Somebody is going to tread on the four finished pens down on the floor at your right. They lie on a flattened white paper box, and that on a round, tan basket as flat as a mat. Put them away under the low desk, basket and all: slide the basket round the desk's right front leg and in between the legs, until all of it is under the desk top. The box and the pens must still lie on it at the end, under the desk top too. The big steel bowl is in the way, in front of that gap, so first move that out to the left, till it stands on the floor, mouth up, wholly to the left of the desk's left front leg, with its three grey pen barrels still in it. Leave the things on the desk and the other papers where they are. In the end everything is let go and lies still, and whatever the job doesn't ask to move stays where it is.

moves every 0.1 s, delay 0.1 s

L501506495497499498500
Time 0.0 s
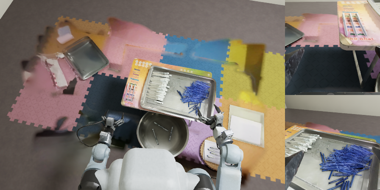C567 R593755344479528594598500522102e596764188 L456796349520530593598499480102e424767190

L501513490493498496500
L502524481487495492500
L503531474483493489500e500492491
L507537468480493487500e497491492
L511542464477493487500
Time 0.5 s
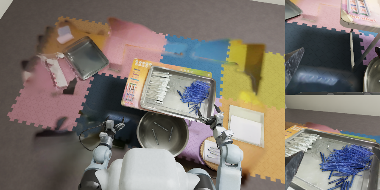C567 R593755344479528594598500522102e596764188 L457807341517547587598483490102e427766187

L515542463476492486500
L519540465477492485500e518505499
L524540466477491485500e509507505
L530541466477492486500
L538540467477492485500
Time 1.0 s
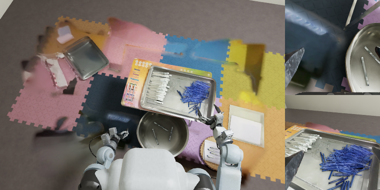C567 R593755344479528594598500522102e596764188 L466829321522576561590460517102e433767186

L540541467477493486500e494513517
L545539468478494487500e507515517
L547537469479493487500
L549532473481493488500
L546530475482494489500e515513515
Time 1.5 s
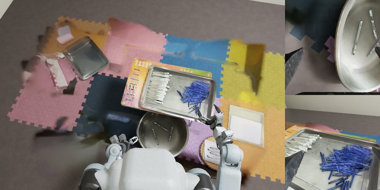C567 R593755344479528594598500522102e596764188 L487849303535589530575454548102e438774192

L539524481486496491500e498511516
L530521484489498494500
L523514488492498495500
L517510492494498497500e487505510
L507505496497499499500e481503508
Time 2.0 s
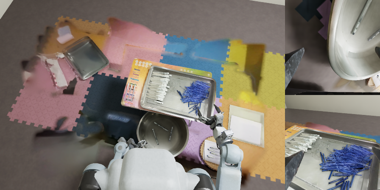C567 R593755344479528594598500522102e596764188 L503859294545588514565457563102e444778197

L501502498
hold
hold
hold
L504509500500500500460
L508518499500500500460
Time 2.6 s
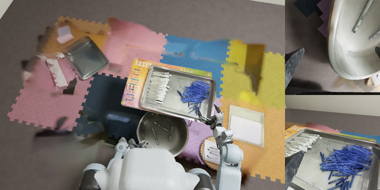C567 R593755344479528594598500522102e596764188 L504860293545588513565458563097e440779200

L512528497500500500460e482504513
L515533496500500499472e478506517
L510529495499501500484
L508521496499501500492
L504510500e488503510
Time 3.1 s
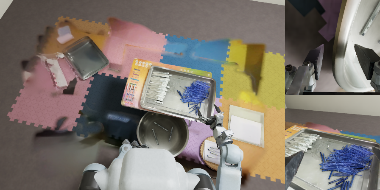C567 R593755344479528594598500522102e596764188 L510873292546588513565457563046e435781205

L502504500e488501508
hold
hold
hold
hold
L500500500500500500460
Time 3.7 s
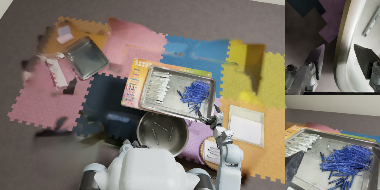C567 R593755344479528594598500522102e596764188 L510874292546588512565457563045e432781207

L500499500500500500460
L500499500500500500466e482500510
L500500499500500501483e478500512
L496497499501502501483
L493494496500501501482
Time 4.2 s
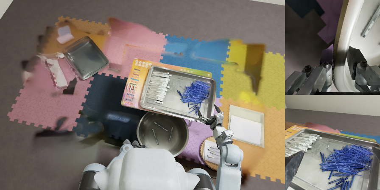C567 R593755344479528594598500522102e596764188 L510874292545588513565457563018e427781210

L484491494499502501490
L478490493499504500490e467490504
L467493491500505500490e457485505
L461496488501506500490
L458498486500506500490
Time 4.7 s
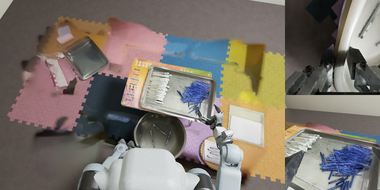C567 R593755344479528594598500522102e596764188 L499871289546588510570458558017e416777211

L457499485499505500490
L456499490500506500490e451473513
L455499493500507501490e448470520
L455499498500508502490
L456499502501508501490
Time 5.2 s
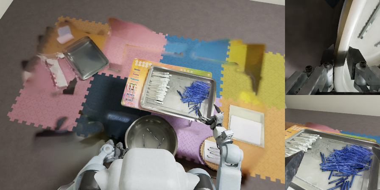C567 R593755344479528594598500522102e596764188 L478870284547588503577458548016e396765215

L455500507502508501490e460470529
L453500511502508502490e460468534
L453500514502508503490
L454500515502508503490
L455500518502509502490e477475532
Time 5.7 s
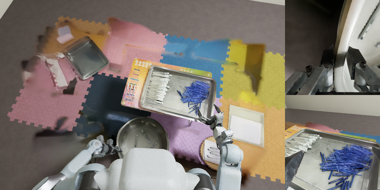C567 R593755344479528594598500522102e596764188 L458870288546589498584457533016e381753227

L454500523503509502490e476474537
L452500524503508503490
L452501522503507503490
L451500520503507503490
L449500518502507503490e486469536
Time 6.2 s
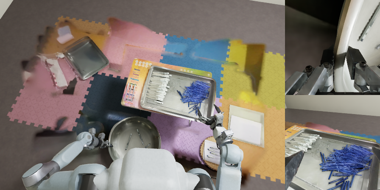C567 R593755344479528594598500522102e596764188 L439870298545589495588456516016e373742242

L447500516502505503490e489473530
L446500515503504503490
L445499516504503503490
L445498515503502502490
L443498513503501502490
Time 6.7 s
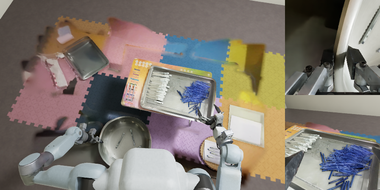C567 R593755344479528594598500522102e596764188 L419870306544590494590456504016e370734253

L443498512503501503490
L443497512504500503490
L443497513505500502490
L443496513505499502490
L443496513505499502490e499494511
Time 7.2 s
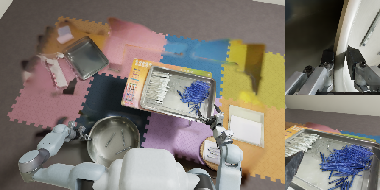C567 R593755344479528594598500522102e596764188 L397870310543590495590457498016e370733256

L444496513506499502490e500495512
L443495512506499502490
L448495509505498502490
L454495508504498502490
L465495507504499502490
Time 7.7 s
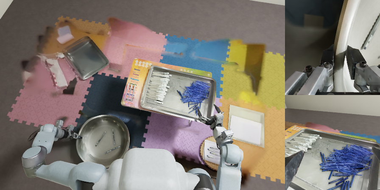C567 R593755344479528594598500522102e596764188 L377870314543590500590457496016e372735261

L472496507504499502490
L481497506503499502490
L486497505503499502490
L488496505503500501490
L488495504
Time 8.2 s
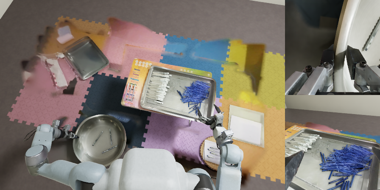C567 R593755344479528594598500522102e596764188 L372871315543590501590457496017e373737263

L488494504
L489494504
L489494504
L491495503
L495497502
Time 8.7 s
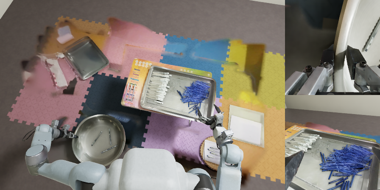C567 R593755344479528594598500522102e596764188 L370871316543590502590458495017e373737263

L498498501
hold
hold
hold
hold
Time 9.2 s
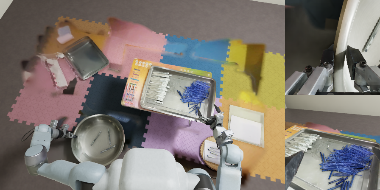C567 R593755344479528594598500522102e596764188 L369870316542591503591458495017e373737263

R505506496498498498500 L500500501500500500540
R511511492497497497500 L500500500500500500540
R523523485494495493500e524464483 L499496499500500500540
R530532479492493491500e530454480 L498492498500500500528
R539542473489491489500 L495484498499500500515
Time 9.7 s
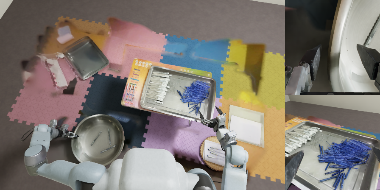C567 R597760339475534591596495529102e602756185 L368869317542591504591458495058e372735262

R544546471488490488500 L493478497499500500508
R546546471488491487500 L496471498
R545546471488491488500 L500467498
R543546472488490489500 L508466499
R544547473489490488500 L513467499
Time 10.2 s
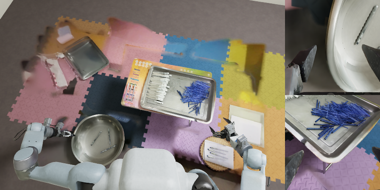C567 R616782325468557576586484549102e614738181 L364855316541591504591459496069e368724258

R543548474489491488500 L520469499
R542549474488491489500 L523471498
R540550475488490489500 L522476497
R540550476489490489500 L519481497
R539550476489491489500 L514487497
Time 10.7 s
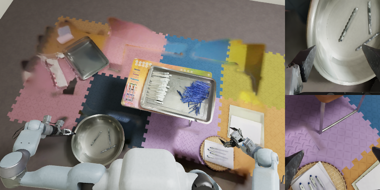C567 R635805312469577556570479568102e624728188 L372840316541591504591459495069e365710252

R539551476489491489500 L510491498
R539552477489491489500 L505496498
R539552478489491490500 L503500499
R538552479490491490500 L501501499
R539552479490491489500
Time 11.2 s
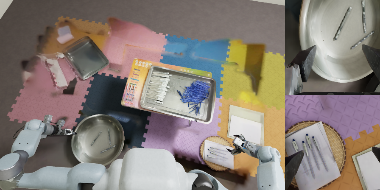C567 R654831301477590536553481583102e634722202 L375836316542591504591459495069e364706250

R539553478489491489500 L501501499
R538551479489491489500 L501501499
R525531484493494493500
R525531486493494493500
R533542486492492491500
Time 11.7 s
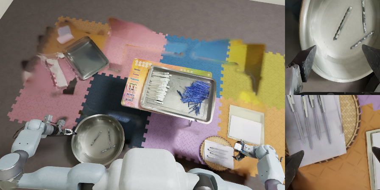C567 R670853291488598517537488592102e641721221 L375836316542591504591459495069e364706250

R532548486492492491500
R530543490493493491500
R526534494494495493500
R522529494495496494500
R517520495497497496500
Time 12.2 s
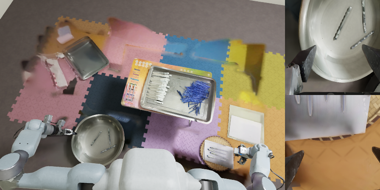C567 R684874283502600502522498598102e635742229 L375836316542591503591459495069e365707250

R511514496498498497500
R507506498
R501502500
hold
hold
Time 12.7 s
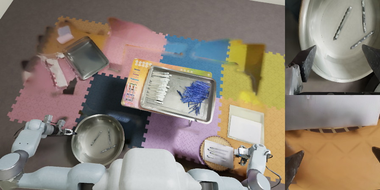C567 R688879281505600499519500598102e633747233 L375836316542591503591459495069e365707250

R498502500
R495504500
R493505499
R492506499500501501500
R495503499
R496503499
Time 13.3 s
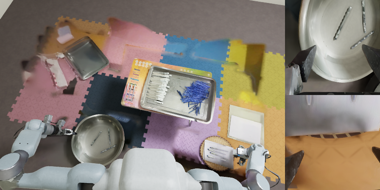C567 R686881281505600499520500598102e632748233 L375836316542591503591459495069e365707250

R496504499
R494505499
R493505499
R496506499
R498508500
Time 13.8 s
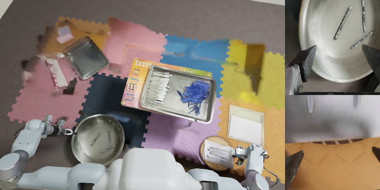C567 R684882281505600499520500598102e632749233 L375836316542591503591459495069e365707250

R499507500
R500506500
R501506500
R500506500
R500505501
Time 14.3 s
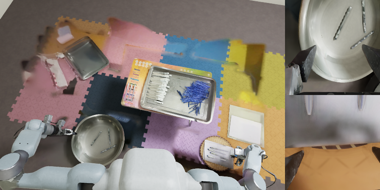C567 R683886281505600499520500598102e630751234 L375836316542591503591459495069e365707250

R500504501
R500504500
R500504500
R499504500
R499504501
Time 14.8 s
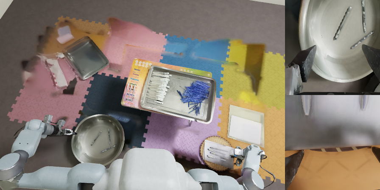C567 R683888281505600499520500598102e629753236 L375836316542591503591459495069e365707250

R500504500
R500504500
R499505500
R500500500
R500500500
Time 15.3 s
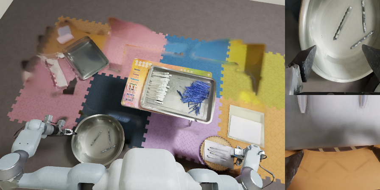C567 R684888281505600499520500598103e629754238 L375836316542591503591459495069e365707250

hold
hold
hold
hold
R497497499
R495493499
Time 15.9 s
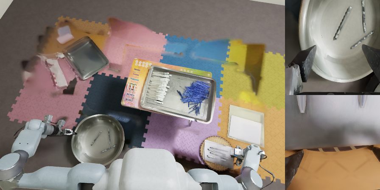C567 R684888281505600499520500598103e629754237 L375836316542591503591459495069e365707250

R492494500
R490498500500499499500
R488500500
R488500500500499501500
R482501501500499503500
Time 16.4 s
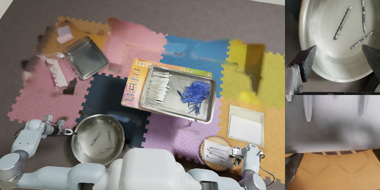C567 R681886281506600499520500598103e630751232 L375836316542591503591459495069e365707250

R477501501500499504500
R469501502501499504500
R464501502501499504500
R460501502501498505500
R459501502501498506500
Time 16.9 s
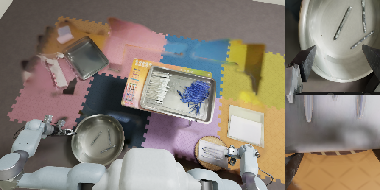C567 R669886282501600500519500598103e631749228 L375836316542591503591459495069e365707250

R461501501500499506500
R462501501500499505500
R462500501501500505500
R460500501501500506500
R461500500501500506500
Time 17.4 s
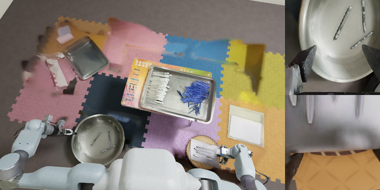C567 R652887283493600501519500598103e631748223 L375836316542591503591459495069e365707250

R461501499501501506500
R459501497501502506500
R460501497501503506500
R461500496501504506500
R461500495501506505500
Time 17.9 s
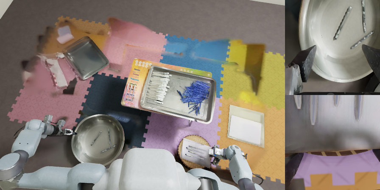C567 R635887283484599503523500597103e630748219 L375836316542591503591459495069e365707250

R461500493501507504500
R461500493501507504500
R461500494501508504500
R461499494501509503500
R461499495502510503500
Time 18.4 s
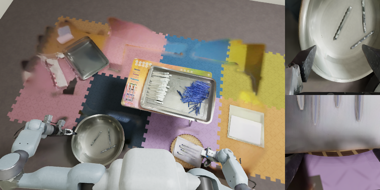C567 R618887280481598507536500593103e627749212 L375836316542591503591459495069e365707250

R460499496502511504500
R460498497501511504500
R461498499502512503500
R461498502502513503500
R461498503502513504500
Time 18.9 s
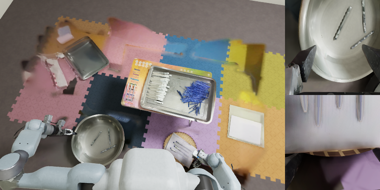C567 R601887279479597514555500583103e621752203 L375836316542591503591459495069e365707250

R462497505502513503500
R463498506502514503500
R462497508503514503500
R464497510503514503500
R464497511503514503500
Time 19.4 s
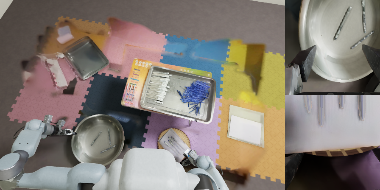C567 R584887282480596522574500567103e609759195 L375836316542591503591459495069e365707250

R465497513503514502500
R466497516503514502500
R466497518503514503500
R468497521504514503500
R470496522504514502500
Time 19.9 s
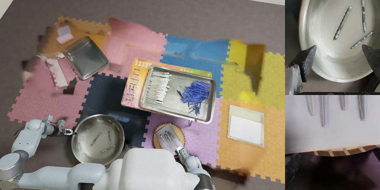C567 R568888288484594530589500546103e591768190 L375836316542591503591459495069e365707250

R472496524503515502500
R472496526504514502500
R474496529504514501500
R477498528504514501500
R479498530504513501500e477513513
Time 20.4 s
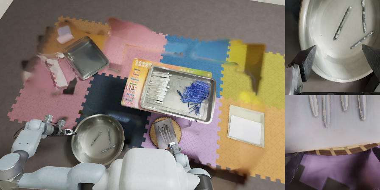C567 R555887299491592538597500523103e571776190 L375836316542591503591459495069e365707250

R481498530504513501500e484512516
R483498532504512500500
R483498533504511501500
R486498535504511501500e485513522
R491498537504510500500e492512525
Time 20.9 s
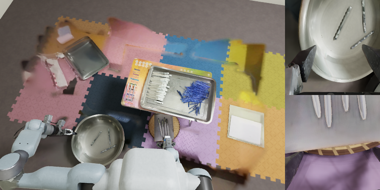C567 R546887313500590545600500500103e558781198 L375836316542591503591459495069e365707250

R495498538504508499500
R496498538504508500500
R499498537505506500500e501510527
R502498537505505499500e510510528
R503499537504503499500
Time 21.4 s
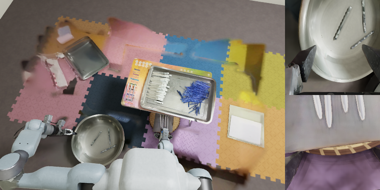C567 R544887330507586550599500486103e554787211 L375836316542591503591459495069e365707250

R502498538504503499500
R504498538504502499500
R505497538505502499500e517506531
R506497537505501499500e523505532
R507497534504499498500
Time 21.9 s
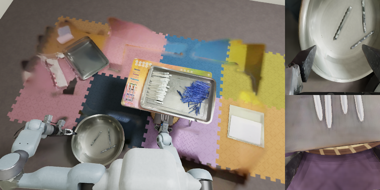C567 R546887347510583555598500482103e558790224 L375836316542591503591459495069e365707250

R504498524
R503497520503500500500
R503498518e518500519
R504498517502500500500e523499521
R505497517503500498500
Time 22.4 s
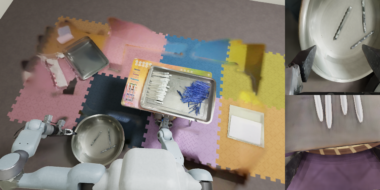C567 R547887357510581558598501482103e564791233 L375836316542591503591459495069e365707250

R503497514
R502498509e514498512
R502497509e518498514
R503497510
R503497511502499499500
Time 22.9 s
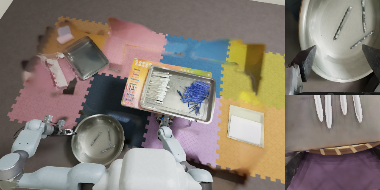C567 R549887361511580559598500482103e570790239 L375836316542591503591459495069e365707250

R503497511
R502497507e509498509
R502497505e509498507
R502497504
R502497504
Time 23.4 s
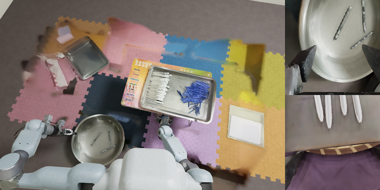C567 R549887364511579560598500483103e573790242 L375836316542591503591459495069e365707250

R502497504
R502497503
R501498503
R501498502
R501499501
hold
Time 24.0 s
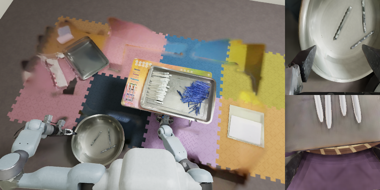C567 R549887364511579560598500483103e573790242 L375836316542591503591459495069e365707250

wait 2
R499496492
R497491484
R493482469504501500500
R491475458507501499500e519494457
R488472452509500499500e522491454
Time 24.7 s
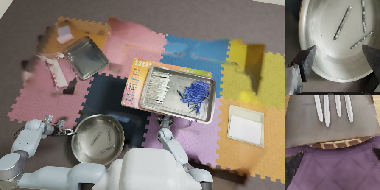C567 R549879358514575564598499480103e575789234 L375836316542591503591459495069e365707250

R486468455511499499500
R486466455513500499500
R488466456513501499500
R489473461511501499500
R491479467509500499500
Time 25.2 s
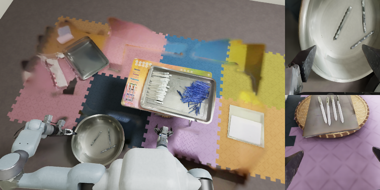C567 R544861339518557580598500478103e582784213 L375836316542591503591459495069e365707250

R494487476505500499500
R495493481503500500500
R496497490
R498503493e504499501
R499503496e503500503
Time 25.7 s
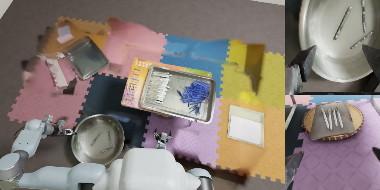C567 R542854332519549585597501477103e583781206 L375836316542591503591459495069e365707250

R498503498
R498503498
R498503497
R499503497
R499502498
R499502498
R499501499
hold
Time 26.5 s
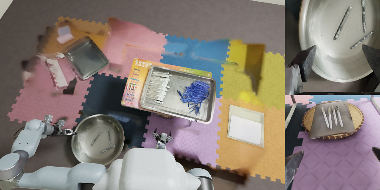C567 R542854331519549585597501478103e584781206 L375836316542591503591459495069e365707250

hold
hold
hold
hold
hold
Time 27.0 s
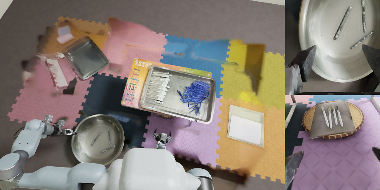C567 R542855331519549585598501478103e584781206 L375836316542591503591459495069e365707250

hold
hold
hold
hold
hold
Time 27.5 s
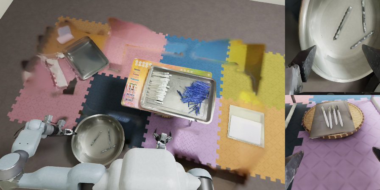C567 R542855331519549585598501478103e584781206 L375836316542591503591459495069e365707250

hold
hold
hold
hold
hold
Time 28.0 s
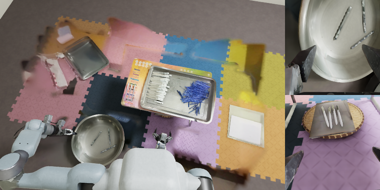C567 R542855331519549585598501478103e584781206 L375836316542591503591459495069e365707250

done
